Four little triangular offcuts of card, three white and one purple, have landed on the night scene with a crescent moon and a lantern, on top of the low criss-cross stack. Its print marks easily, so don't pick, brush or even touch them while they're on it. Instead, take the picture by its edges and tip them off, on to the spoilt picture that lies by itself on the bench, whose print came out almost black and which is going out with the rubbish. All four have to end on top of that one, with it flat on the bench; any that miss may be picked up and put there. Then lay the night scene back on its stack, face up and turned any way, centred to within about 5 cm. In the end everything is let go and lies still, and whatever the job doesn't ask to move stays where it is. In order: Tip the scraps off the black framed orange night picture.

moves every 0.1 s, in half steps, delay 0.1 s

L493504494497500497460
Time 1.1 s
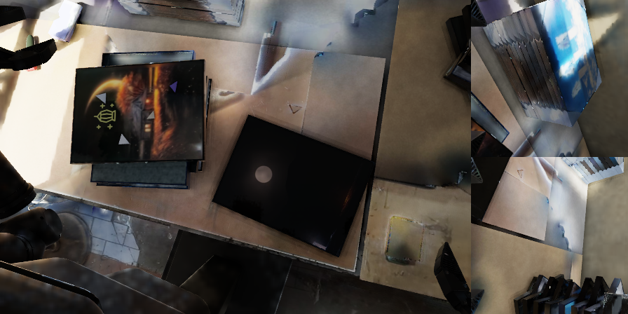C580 R579636239495558581600504503103e508614148 L387631344558556560572500430104e383629237

L488508487492500497460
L465524467478496489460e443484482
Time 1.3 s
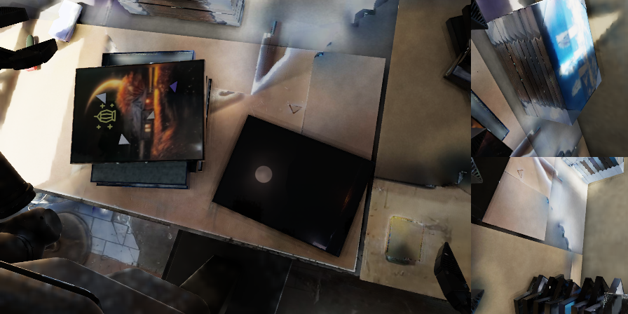C580 R579636239495558581600504503103e508614148 L387632343559556558572497430083e381628237

L444538447467496483464e420474474
L422554431456496483480
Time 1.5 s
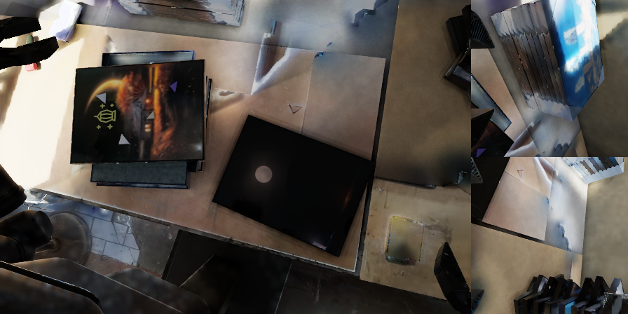C580 R579636239495558581600504503103e508614148 L382635338563558552572484432058e375626235

L422556426452494479490
L425556429451494477500
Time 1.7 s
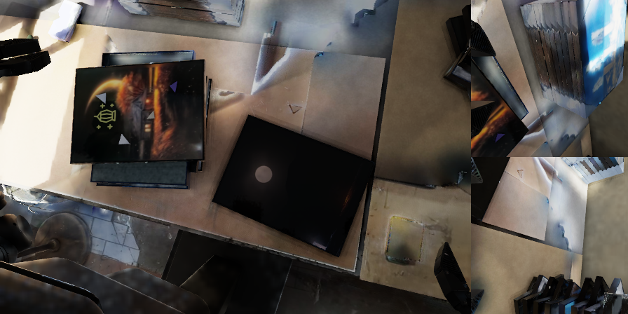C580 R579636239495558581600504503103e508614148 L375641330567561543570467437048e368623234

L428556430451494477500e411446483
L433558432450494477500e407436484
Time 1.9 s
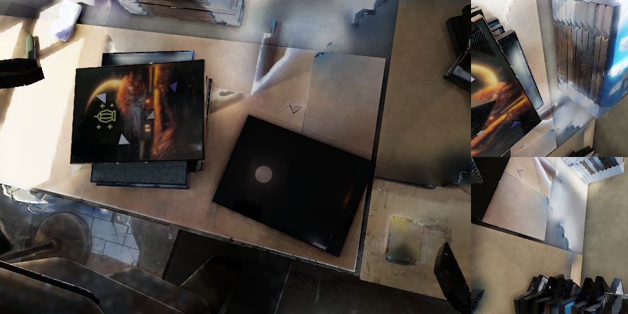C580 R579636239495558581600504503103e508614148 L370646323573559534566449445048e360618232

L432562431449496480500
L445562434448496478500
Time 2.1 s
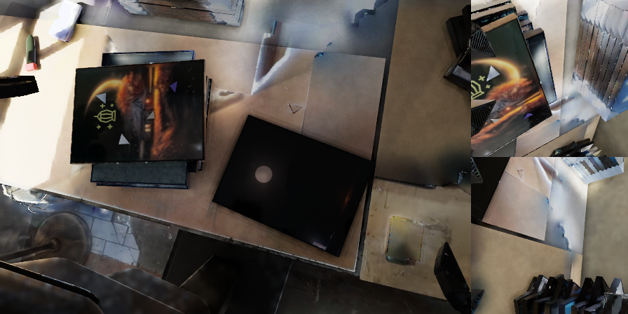C580 R579636239495558581600504503103e508614148 L363652316578558524562435456048e351612232

L453562439449496476500
L464564444450496477500
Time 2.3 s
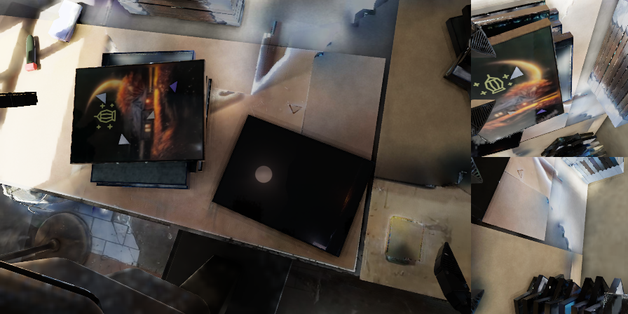C580 R579636239495558581600504503103e508614148 L359658311583553515555422470048e345607234

L472568449448496478500
L489564463456498482500
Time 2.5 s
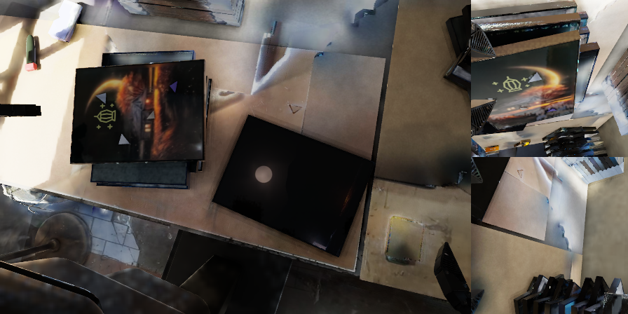C580 R579636239495558581600504503103e508614148 L357663306587549510550415482048e342603238

L499560477465498488500
L508538492482498492500
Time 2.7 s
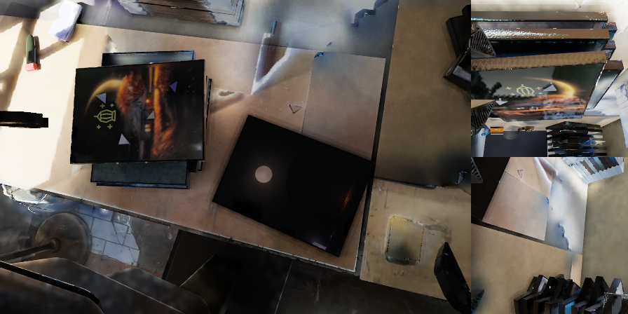C580 R579636239495558581600504503103e508614148 L357671302590543502543410498048e341599246

L507520501493500499500
L504504505e496490512
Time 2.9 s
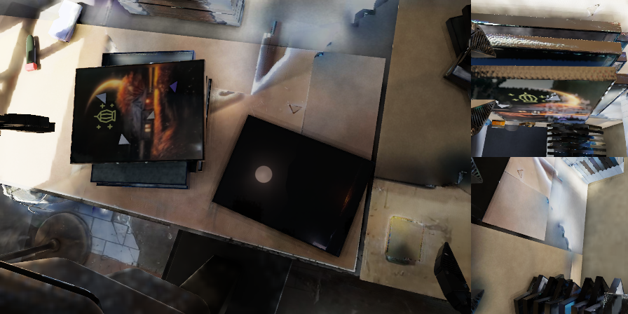C580 R579636239495558581600504503103e508614148 L358673302591542501542409500048e341599250

Le493488505
L494502496
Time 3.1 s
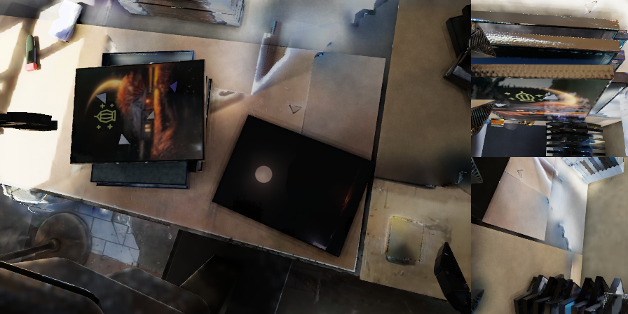C580 R579636239495558581600504503103e508614148 L359673303591542501542409500048e341599251

L498504496
hold
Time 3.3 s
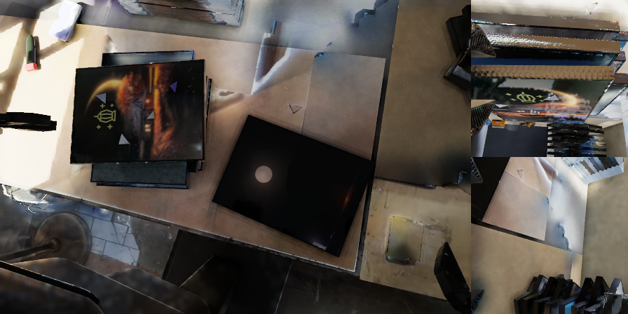C580 R579636239495558581600504503103e508614148 L358673302591542501542409500048e341598251

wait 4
L512506502
L524514505
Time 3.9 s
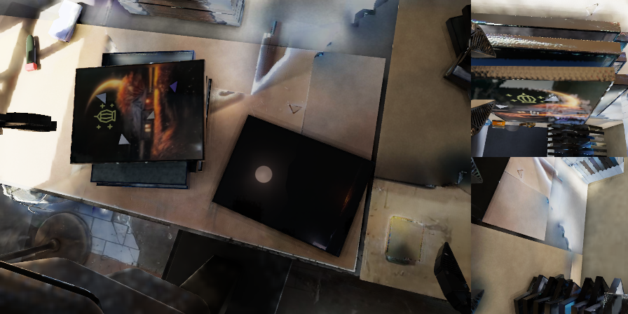C580 R579636239495558581600504503103e508614148 L359674302590543501543410501048e341599251

L542520507
L553524508501502497500e507508501
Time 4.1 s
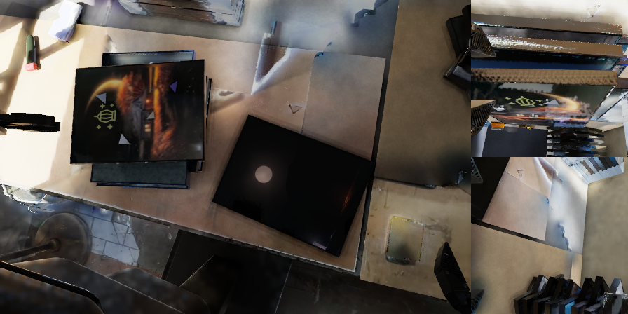C580 R579636239495558581600504503103e508614148 L362676302590544501544410501048e342600250

L559522506e504506500
L550522501
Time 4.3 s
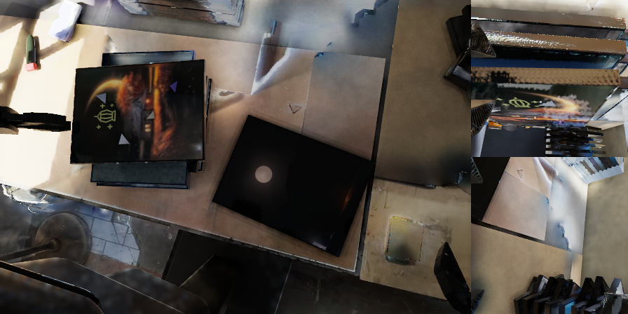C580 R579636239495558581600504503103e508614148 L368679303590543501543410501048e342601250

L546514501
L545510499
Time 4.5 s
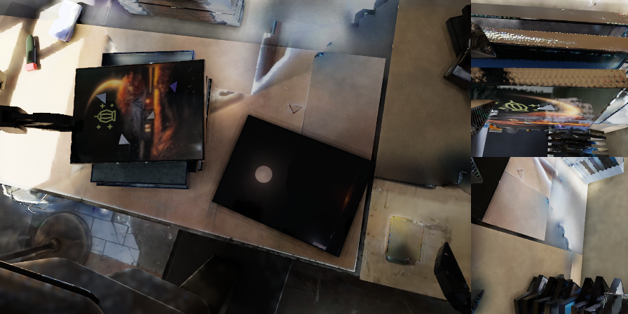C580 R579636239495558581600504503103e508614148 L372681303590543500543410501048e343602249

L531504502
L523504497
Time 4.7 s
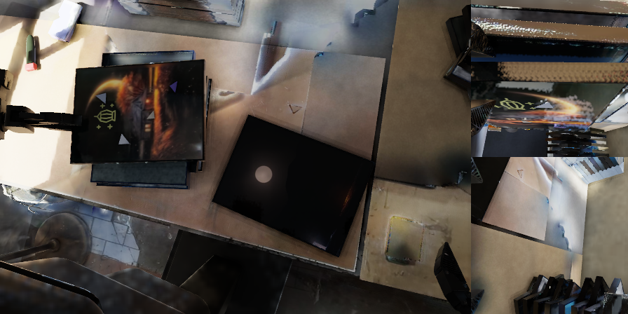C580 R579636239495558581600504503103e508614148 L376681304591542500542409500047e344603248

L512504497
L506504498e496496502
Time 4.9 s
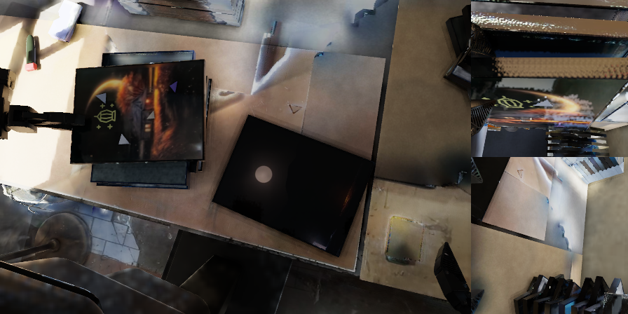C580 R579636239495558581600504503103e508614148 L377681304591542501542409500047e344603248

L501504497e495494504
L498504494
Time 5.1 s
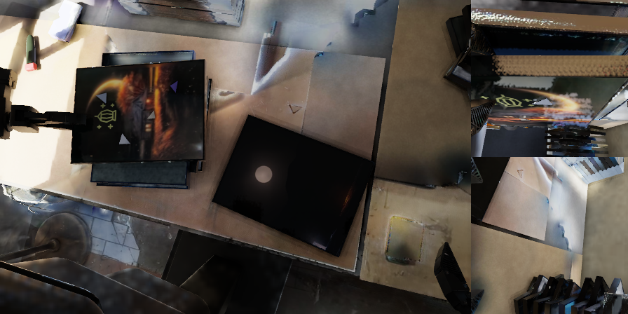C580 R579636239495558581600504503103e508614148 L378681304591541501541409500047e344603248

L498504494
L498504496
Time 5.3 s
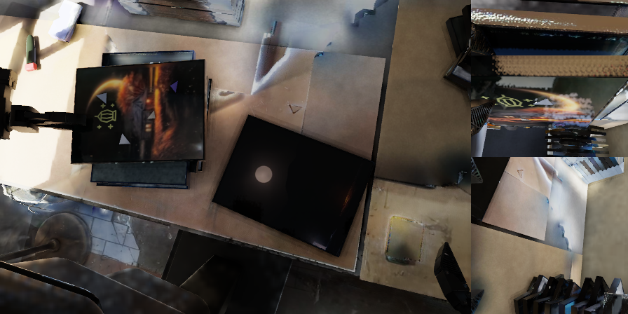C580 R579636239495558581600504503103e508614148 L377681304591542501542409500047e343603248

L498504496
L498504496
L498496496500502494500
L497488497498502486500
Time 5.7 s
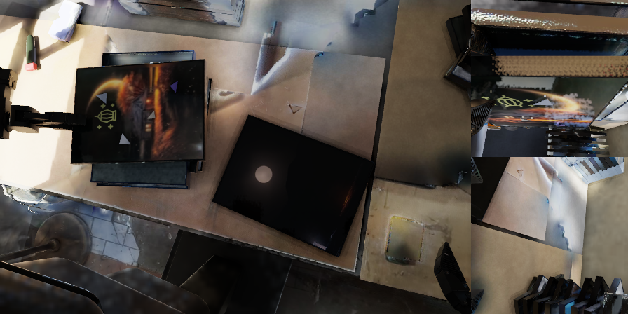C580 R579636239495558581600504503103e508614148 L377680303592540500540408500047e344603249

L496476502499500481495
L496462506500500478495
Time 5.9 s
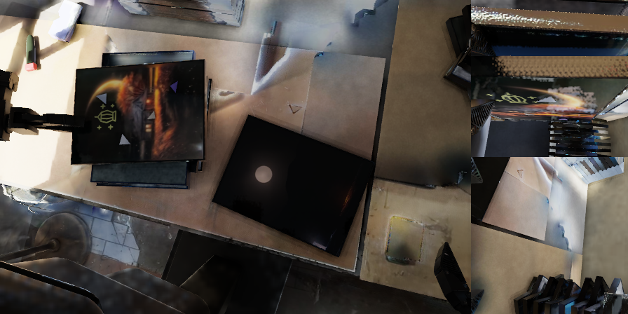C580 R579636239495558581600504503103e508614148 L377679302594534499534406501046e344603250

L497454508501500480489
L498456510502500484491e487478516
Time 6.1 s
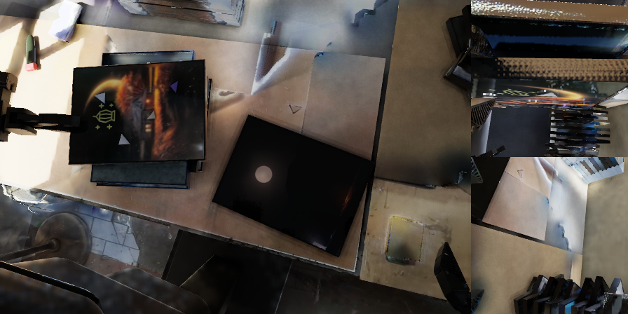C580 R579636239495558581600504503103e508614148 L377676302596528499528404501043e344602252

L499460509503500486486e486476514
L494472500500500489490
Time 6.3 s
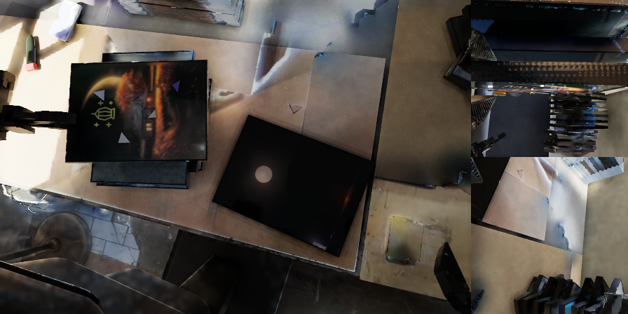C580 R579636239495558581600504503103e508614148 L377670303598522499522402500035e343600253

L497482503501500491466
L500492504500500496470
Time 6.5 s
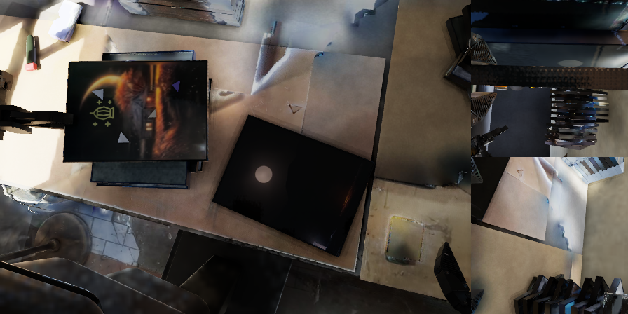C580 R579636239495558581600504503103e508614148 L376669302598518499518402501021e343600254

L501494508501500497479e494486511
L500496504502500499480e491482510
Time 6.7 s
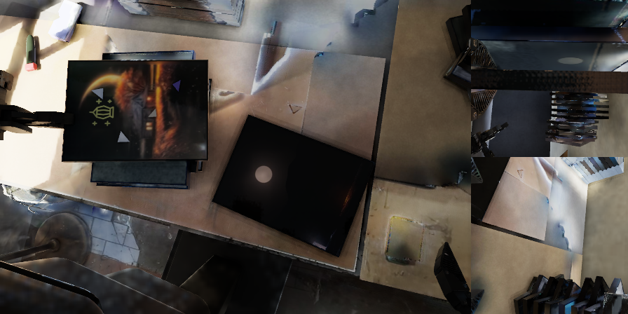C580 R579636239495558581600504503103e508614148 L377669303599517499517401501021e343599255

L494496502501500502480
L497496503
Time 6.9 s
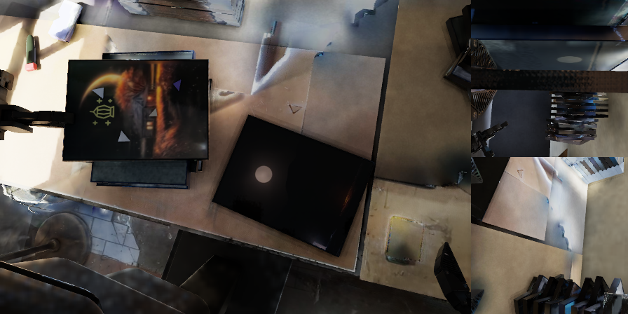C580 R579636239495558581600504503103e508614148 L376668303598517499517402500021e342598256

L501488502
L504478500501500497490
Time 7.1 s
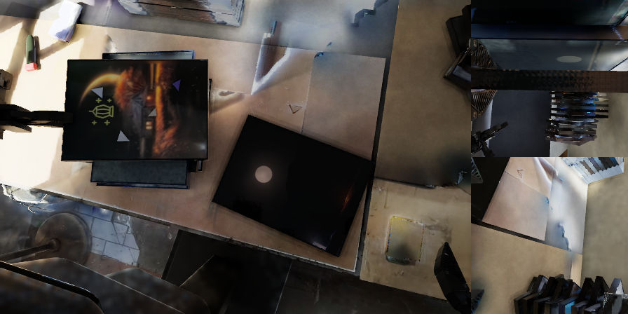C580 R579636239495558581600504503103e508614148 L377668303598518499518402501021e341597255

L508470499501502497490
L513466501500504496490e479466502
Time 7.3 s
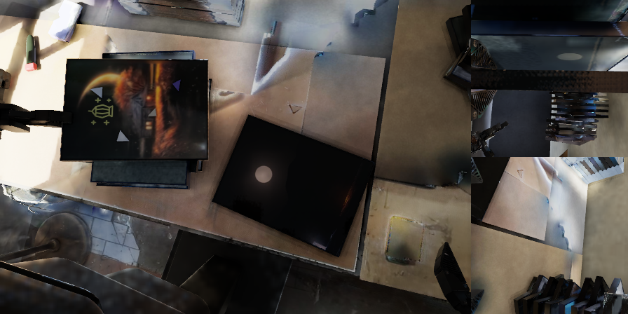C580 R579636239495558581600504503103e508614148 L377666302598518499518402501021e340596254

L532470500502510495490e485470511
L546480496502516499490
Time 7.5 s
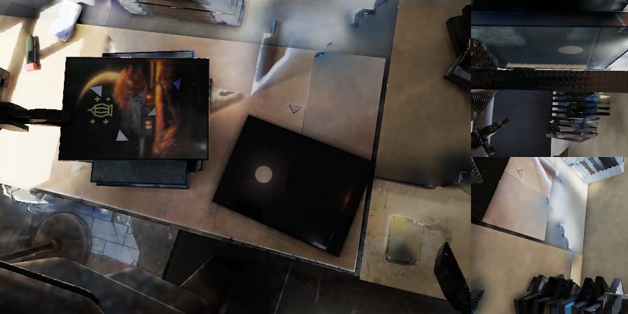C580 R579636239495558581600504503103e508614148 L378664303598517497517402500021e339594255

L573482494501520497490
L593480494500524496490
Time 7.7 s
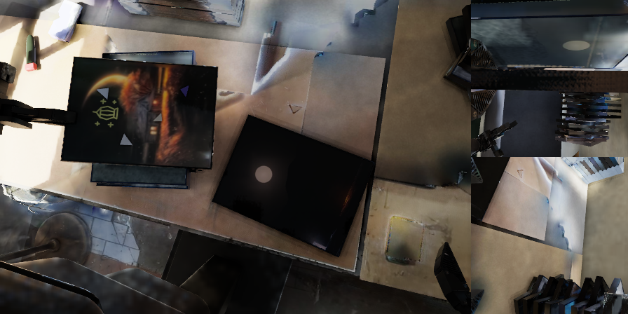C580 R579636239495558581600504503103e508614148 L385663301598519489519402499021e339593256

L599480498502526495490
L597484499502524495490
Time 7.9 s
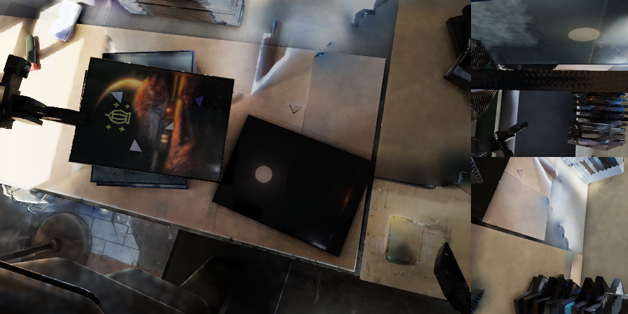C580 R579636239495558581600504503103e508614148 L394663300596520480520402498021e340594258

L601490497503522497490
L602496497504522498490
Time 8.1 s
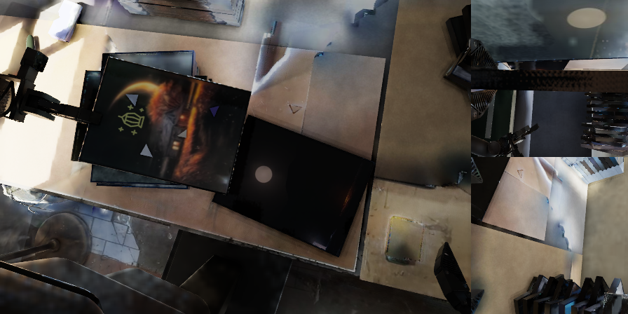C580 R579636239495558581600504503103e508614148 L402663299594521472521402496021e342596260

L601500497504520498490
L601504497504520500490
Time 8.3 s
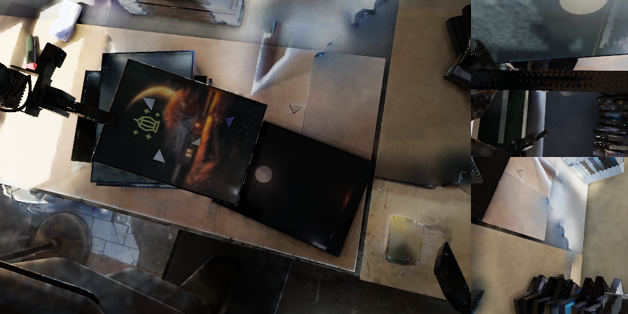C580 R579636239495558581600504503103e508614148 L411665299591524465523403493021e346599263

L579500498502514499490
L560494499503510497490
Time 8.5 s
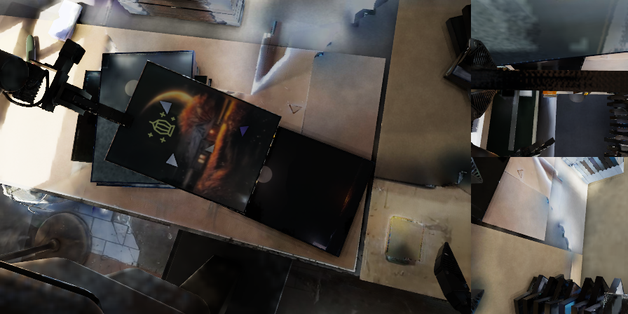C580 R579636239495558581600504503103e508614148 L419667298588526460525404491021e349601265

L534492499500504496490
L520488496500502494490
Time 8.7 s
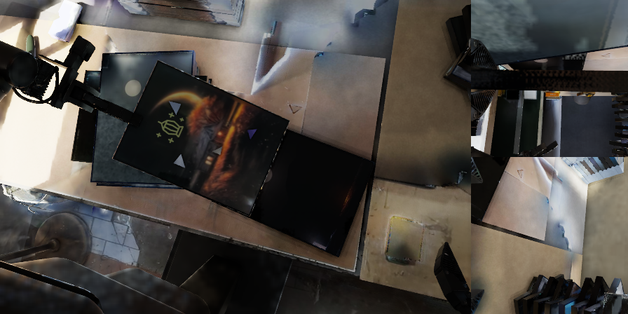C580 R579636239495558581600504503103e508614148 L422667299587527459525404489021e351602266

L511488495
L509488496
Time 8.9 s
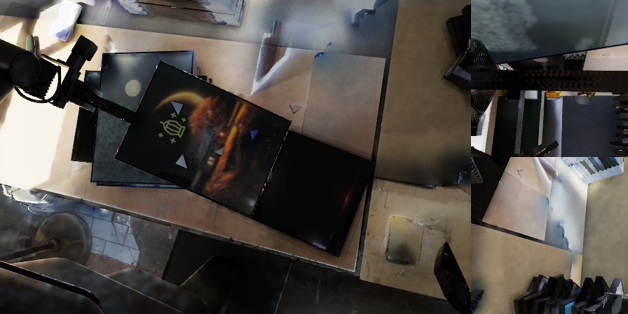C580 R579636239495558581600504503103e508614148 L422667299587527459525404489021e351602266

L509488496
L509488496
L506492498
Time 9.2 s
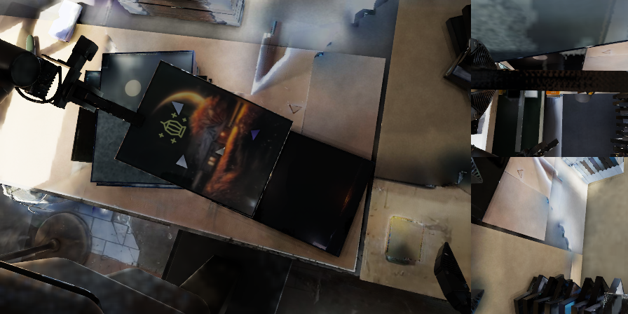C580 R579636239495558581600504503103e508614148 L423666298587526459523403490021e351602267

L502496499
hold
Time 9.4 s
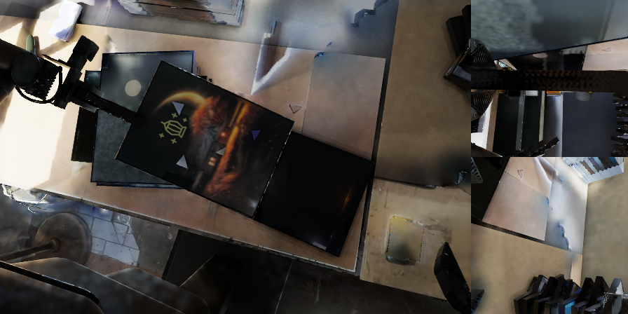C580 R579636239495558581600504503103e508614148 L423666298588525459523403489021e351602267

hold
hold
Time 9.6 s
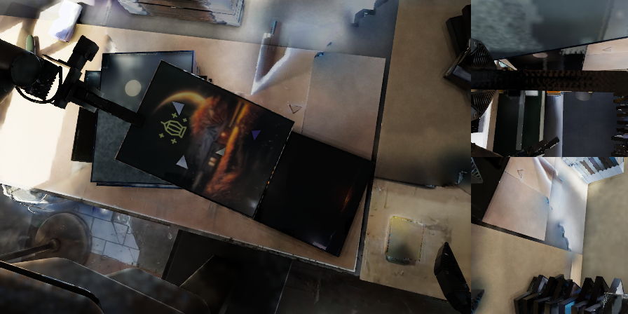C580 R579636239495558581600504503103e508614148 L423666298588525459523403490021e351602266

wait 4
L504496498502500504490
L507494495502498506490
L510490492504500509490
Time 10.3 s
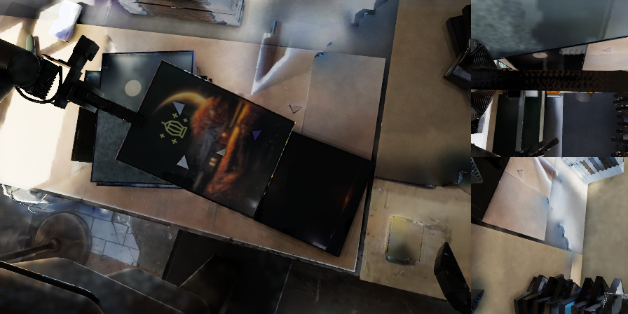C580 R579636239495558581600504503103e508614148 L424666298587526459524404489021e350602266

L510490487505500513490
L511486491507500512490
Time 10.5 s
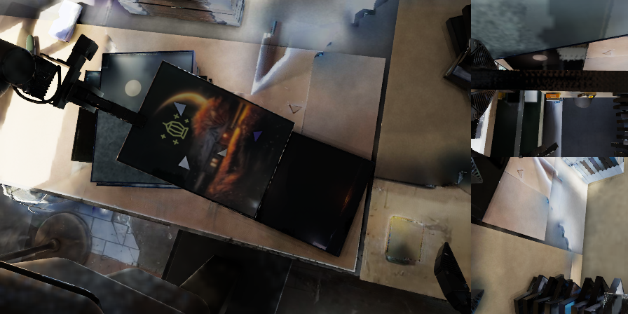C580 R579636239495558581600504503103e508614148 L425665297586533460530405487021e349602264

L512486493506500508490e485486495
L512488493503500507490e486482502
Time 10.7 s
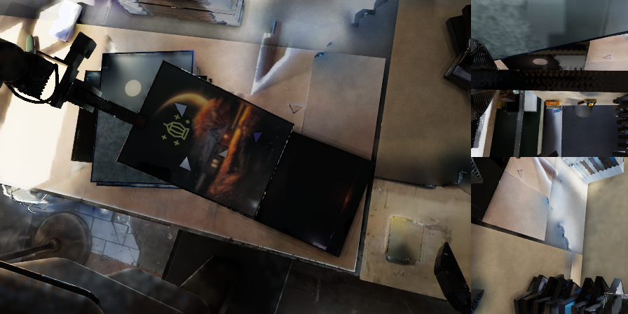C580 R579636239495558581600504503103e508614148 L427663296585535461532406485021e348601263

L504492494504500509490
L504492494504500509490
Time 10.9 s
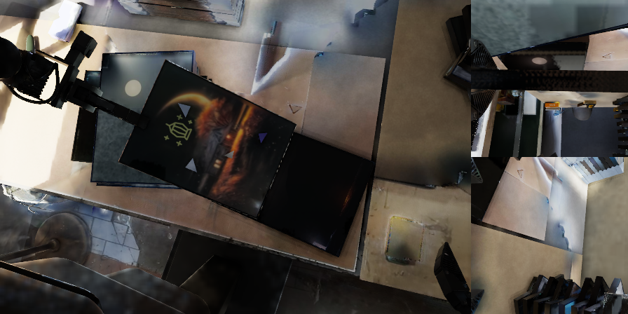C580 R579636239495558581600504503103e508614148 L427662296583540461536408484021e347600263

L510488494502500506490
L513488495504500505490e490486502
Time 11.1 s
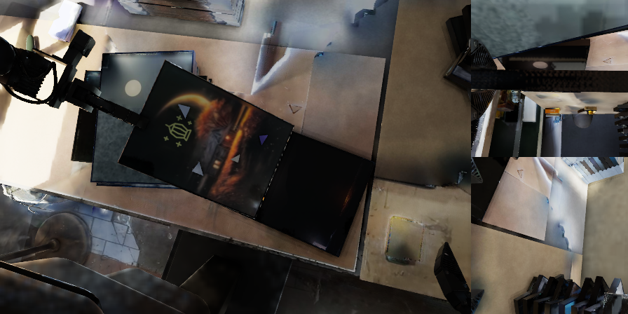C580 R579636239495558581600504503103e508614148 L427661295582542461538409483021e347600263

L513488495505500507490e485478506
L503494492505502511490
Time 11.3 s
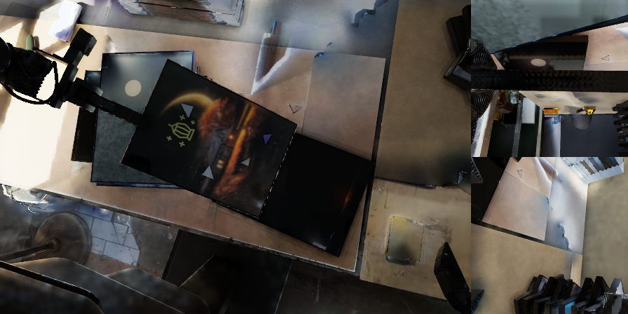C580 R579636239495558581600504503103e508614148 L430659295582544463540410482021e346599263

L505496491502502510490
L513484495503500507490
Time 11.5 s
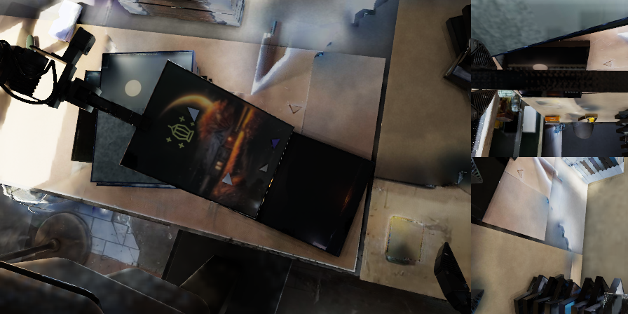C580 R579636239495558581600504503103e508614148 L430659294579548462544412481021e346599263

L516480498505498507490e483474505
L517474495505498507490e472454511
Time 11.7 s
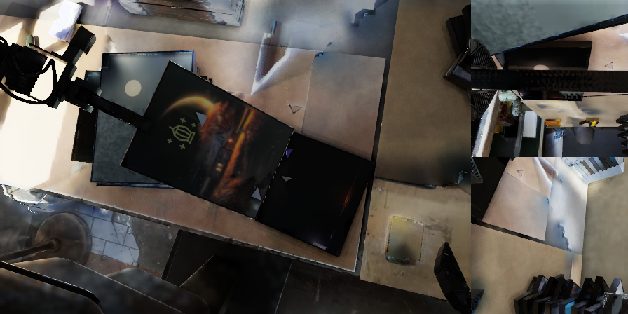C580 R579636239495558581600504503103e508614148 L433656294580549464545413480021e344597263

L505482487503502514490
L503488486503504512490
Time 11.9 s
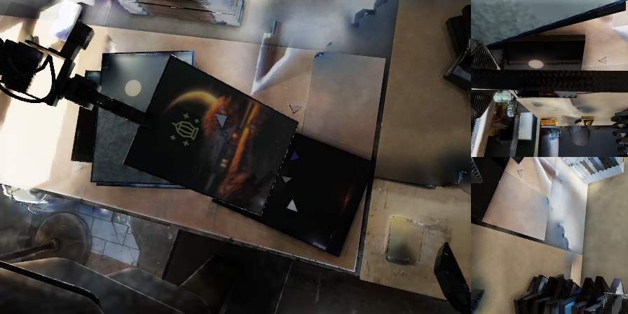C580 R579636239495558581600504503103e508614148 L434654293577554465549416478021e342593264

L505486491502502506490e481458512
L503494497e485466511
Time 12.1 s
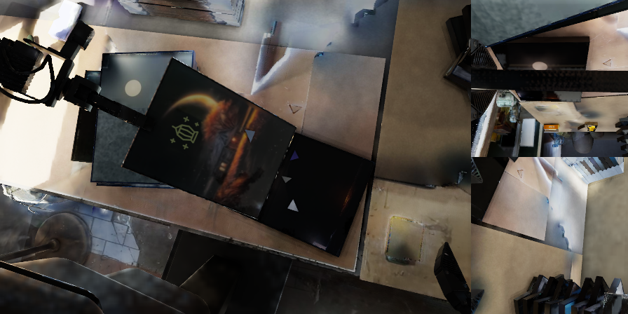C580 R579636239495558581600504503103e508614148 L435652293576554465550416478021e341590265

L494502496
L497504497
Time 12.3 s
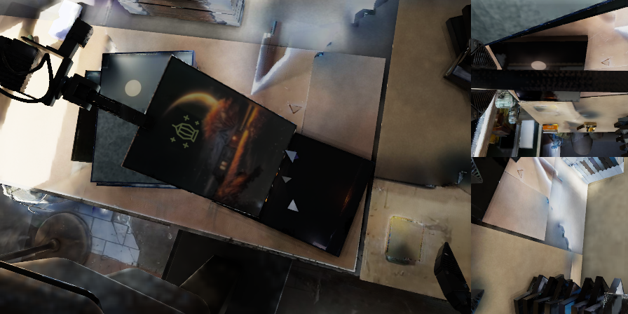C580 R579636239495558581600504503103e508614148 L434652292576555465551417477021e340588266

hold
hold
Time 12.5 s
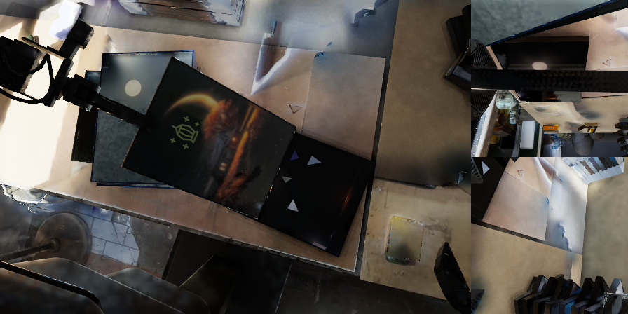C580 R579636239495558581600504503103e508614148 L435652292576555465551417477021e340588266

hold
hold
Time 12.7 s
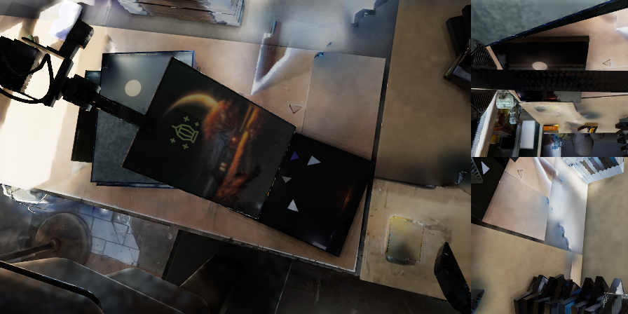C580 R579636239495558581600504503103e508614148 L434652292575556465551417477021e340588266

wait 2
L485502506498500494490
L472504511497498488490
L453506522492494482490e490486496
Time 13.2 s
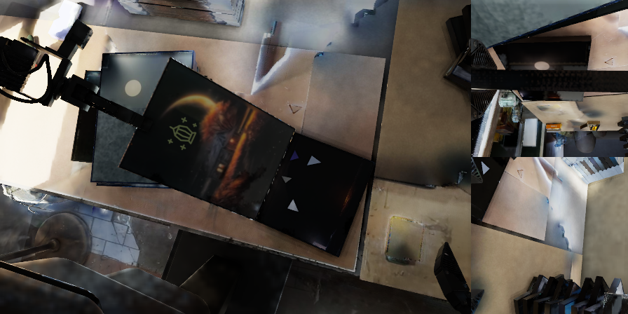C580 R579636239495558581600504503103e508614148 L432652293577553464548415477021e340588265

L436508522488494477490e489478500
L418518516489490479490
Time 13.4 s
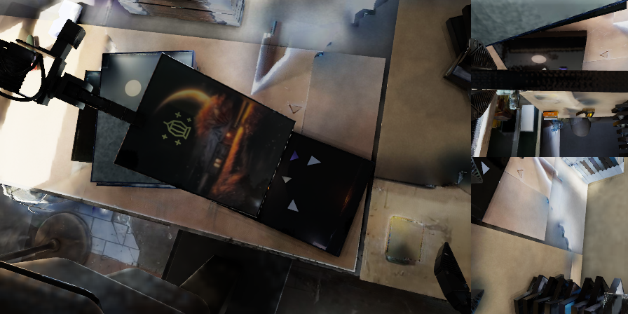C580 R579636239495558581600504503103e508614148 L425652296583543464538410482021e339586265

L418520510489486479490
L408524501488480481490
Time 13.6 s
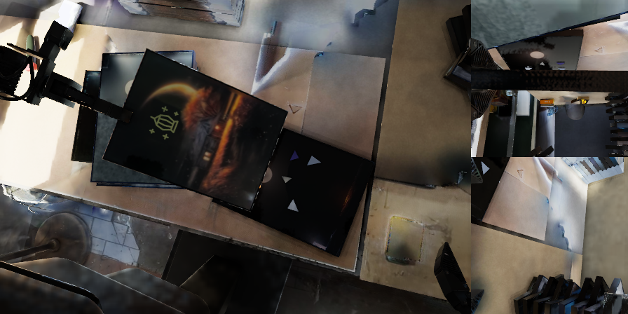C580 R579636239495558581600504503103e508614148 L420653298587536466532407485021e338585264

L399528503488476481490
L397532501492476486490
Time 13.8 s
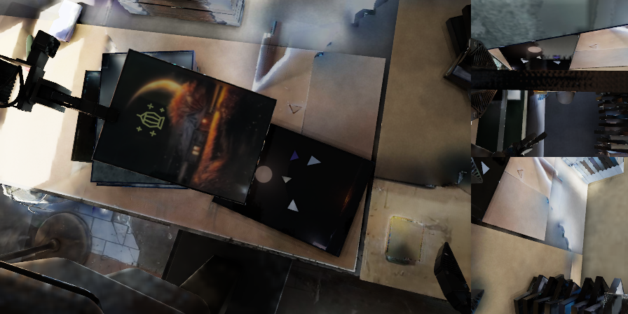C580 R579636239495558581600504503103e508614148 L408655299593524473523403492021e336583261

L402532504494476490490
L403530505495476493490
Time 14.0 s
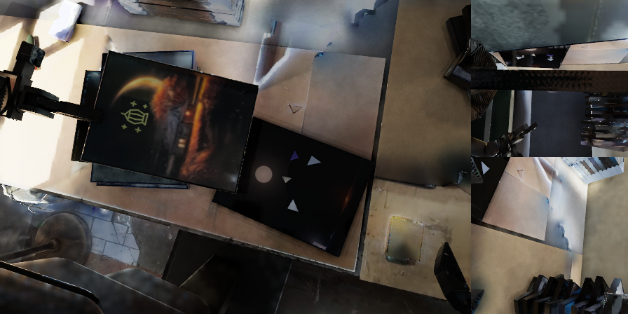C580 R579636239495558581600504503103e508614148 L398657300596520480519402495021e335584259

L405530511497476497490
L413528510497480499490
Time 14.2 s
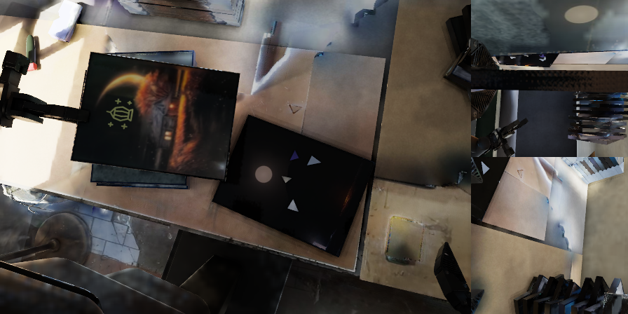C580 R579636239495558581600504503103e508614148 L388660301598518489518402497021e335585258

L421526513499482498490
L453522513501488497490
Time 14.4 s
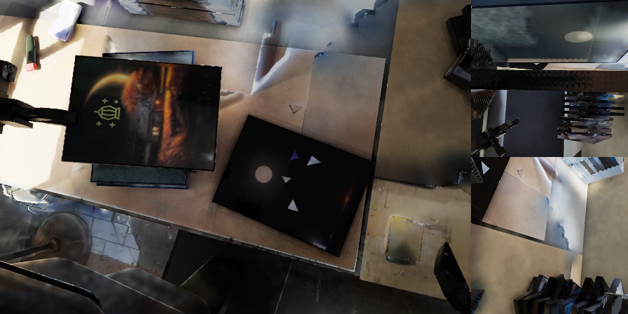C580 R579636239495558581600504503103e508614148 L380662302598517494517401499021e336587258

L478522509500492500490
L496518506
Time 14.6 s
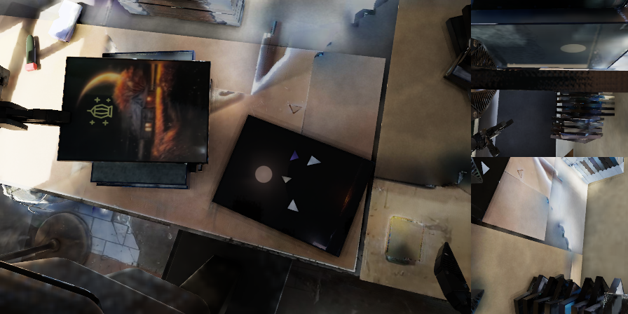C580 R579636239495558581600504503103e508614148 L377664302598517497517401500021e338590258

L499520503
L503516501
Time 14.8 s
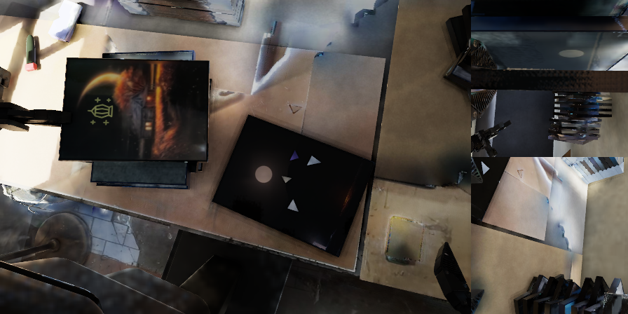C580 R579636239495558581600504503103e508614148 L377667302598518497518402500021e339592259

L502512504
L501508502
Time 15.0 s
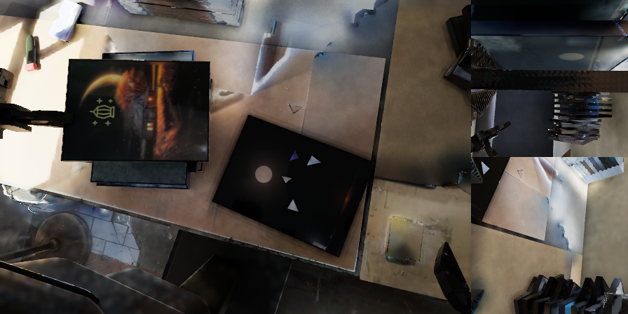C580 R579636239495558581600504503103e508614148 L377668303599517497517401500021e340593259

L501504502
hold
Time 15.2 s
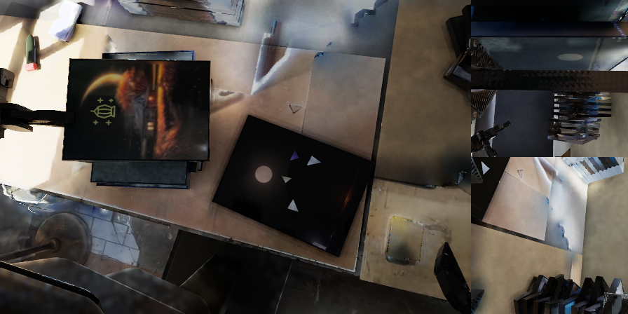C580 R579636239495558581600504503103e508614148 L377668303599517498517401500021e340594260

hold
L499502498501500502514
L501502497500500504509
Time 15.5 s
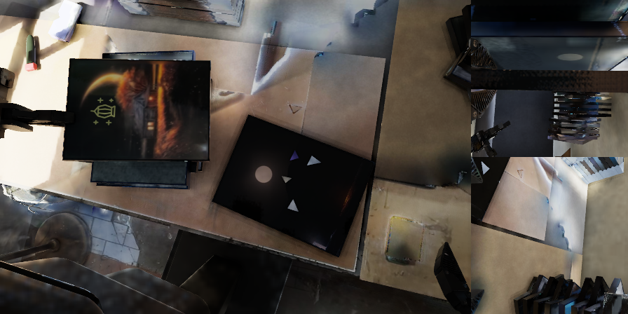C580 R579636239495558581600504503103e508614148 L378668303599517498517401499021e340593259

L499512498500500511514
L497524499500500515509
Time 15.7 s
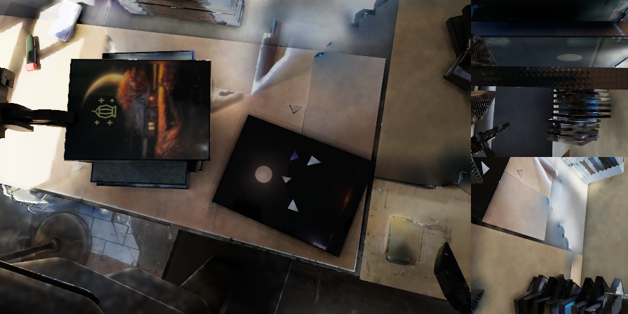C580 R579636239495558581600504503103e508614148 L378669303598520498520402499030e340593259

L499536498501500517512
L501542497501500519509
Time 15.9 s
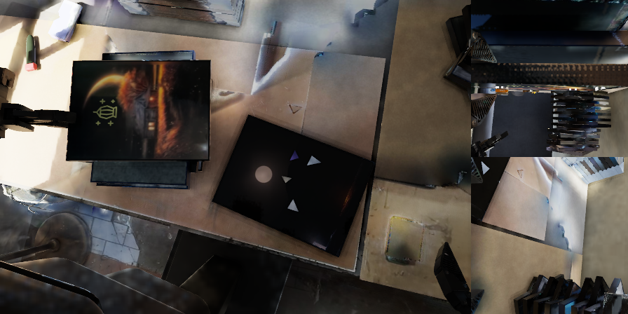C580 R579636239495558581600504503103e508614148 L377672303597526498526403499037e339592258

L504540498499500520509
L506538498499500520505
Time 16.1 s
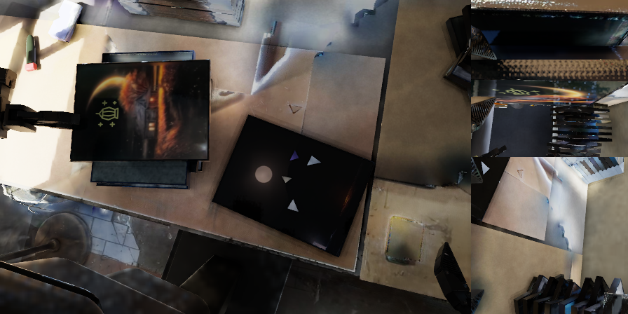C580 R579636239495558581600504503103e508614148 L378677303594533498533406499043e339592258

L501528497501500519500
L494518496501500517500
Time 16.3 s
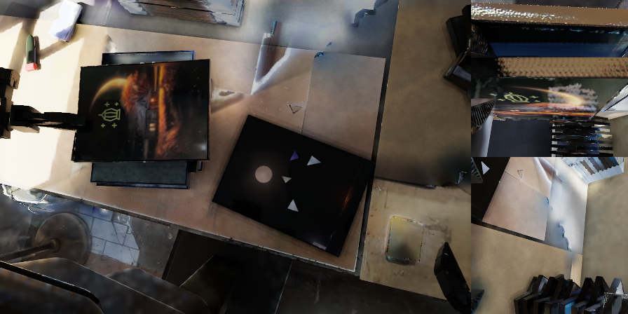C580 R579636239495558581600504503103e508614148 L378680304592539499539408499045e338591257

L474506494498502512500
L459496495
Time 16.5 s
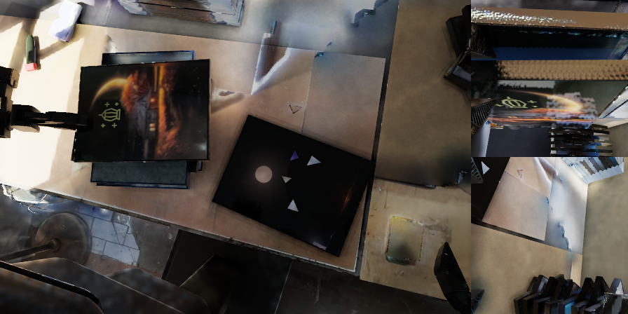C580 R579636239495558581600504503103e508614148 L377680304591541499541409499045e337590257

L439484499
L429476501
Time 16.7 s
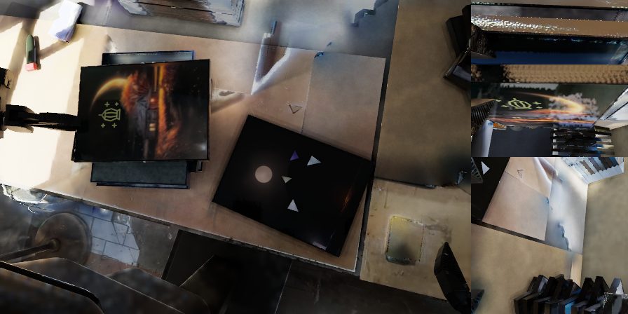C580 R579636239495558581600504503103e508614148 L372678303591541498541409499045e337589258

L429478501
L436480503
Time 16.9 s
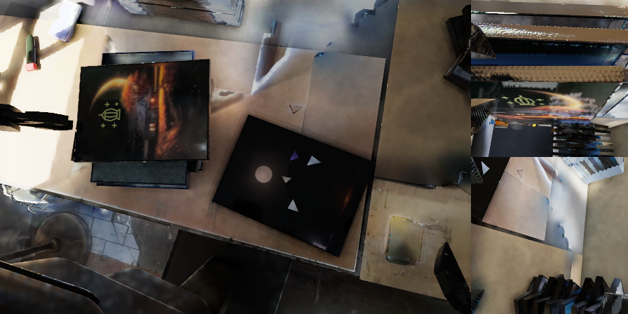C580 R579636239495558581600504503103e508614148 L364675303591542498542409499045e337587259

L458486502
L476494504
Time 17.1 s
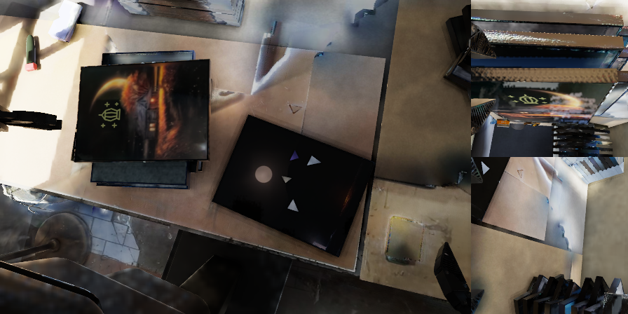C580 R579636239495558581600504503103e508614148 L360673303591542498542409499045e337587260

L489500500
L493504499
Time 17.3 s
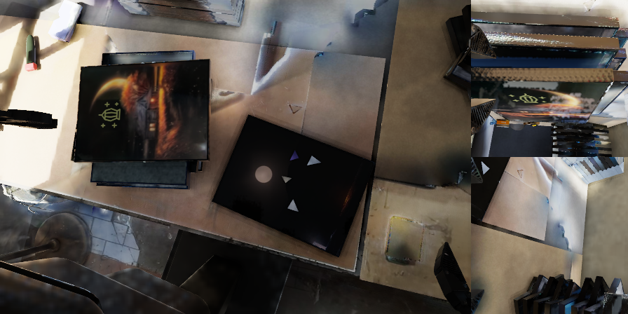C580 R579636239495558581600504503103e508614148 L359673304591542498542409499045e337586260

L497504497
L497504497
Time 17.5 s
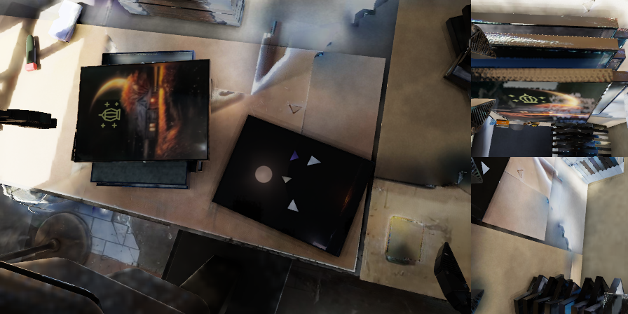C580 R579636239495558581600504503103e508614148 L358673304591542498542409499045e337586260

L497504499
L497504499
hold
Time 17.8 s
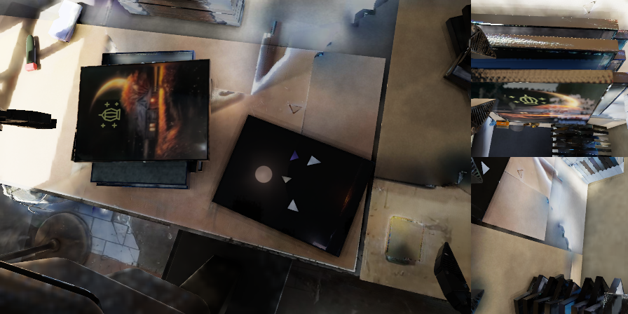C580 R579636239495558581600504503103e508614148 L358673304590543498543410499045e337586260

hold
hold
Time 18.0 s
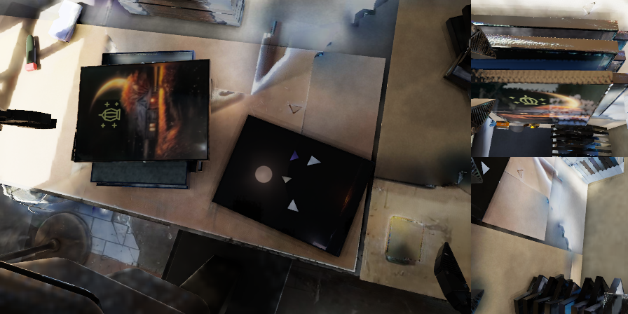C580 R579636239495558581600504503103e508614148 L358673303590543498543410499045e337586260

hold
hold
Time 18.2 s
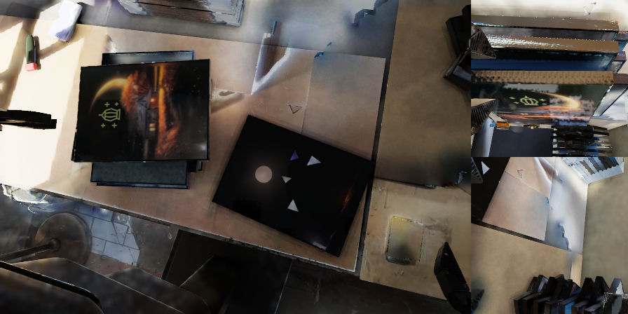C580 R579636239495558581600504503103e508614148 L358673303590543498543410499045e337586260

hold
hold
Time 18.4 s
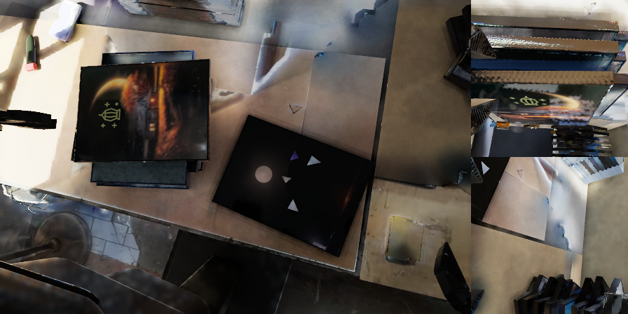C580 R579636239495558581600504503103e508614148 L358673303590543498543410499045e337586260

hold
hold
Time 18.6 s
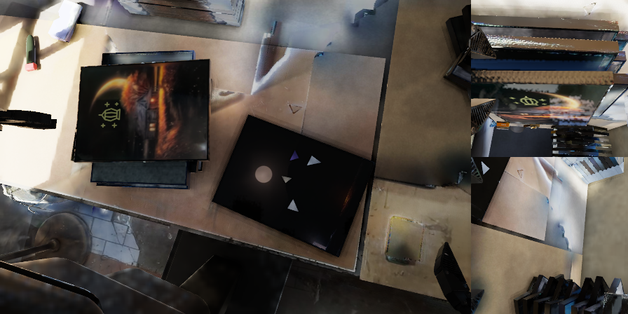C580 R579636239495558581600504503103e508614148 L358673303590543498543410499045e337586260

hold
hold
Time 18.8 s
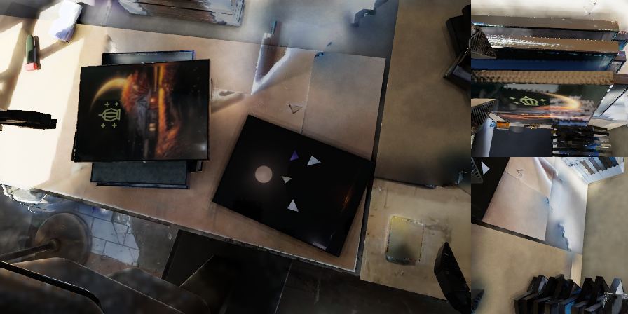C580 R579636239495558581600504503103e508614148 L358673303590543498543410499045e337586260

hold
hold
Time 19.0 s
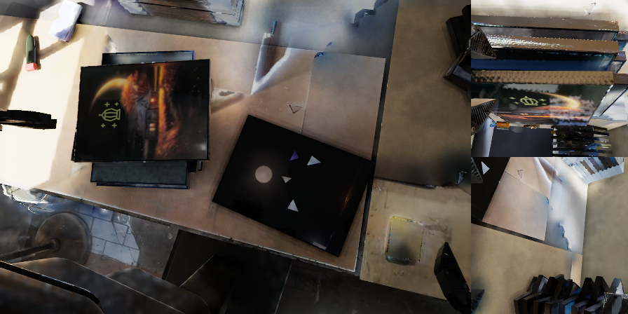C580 R579636239495558581600504503103e508614148 L358673303590543498543410499045e337586260

hold
hold
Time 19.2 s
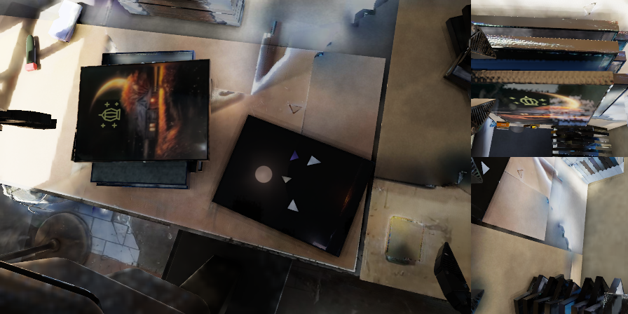C580 R579636239495558581600504503103e508614148 L358673303590543498543410499045e337586260

done
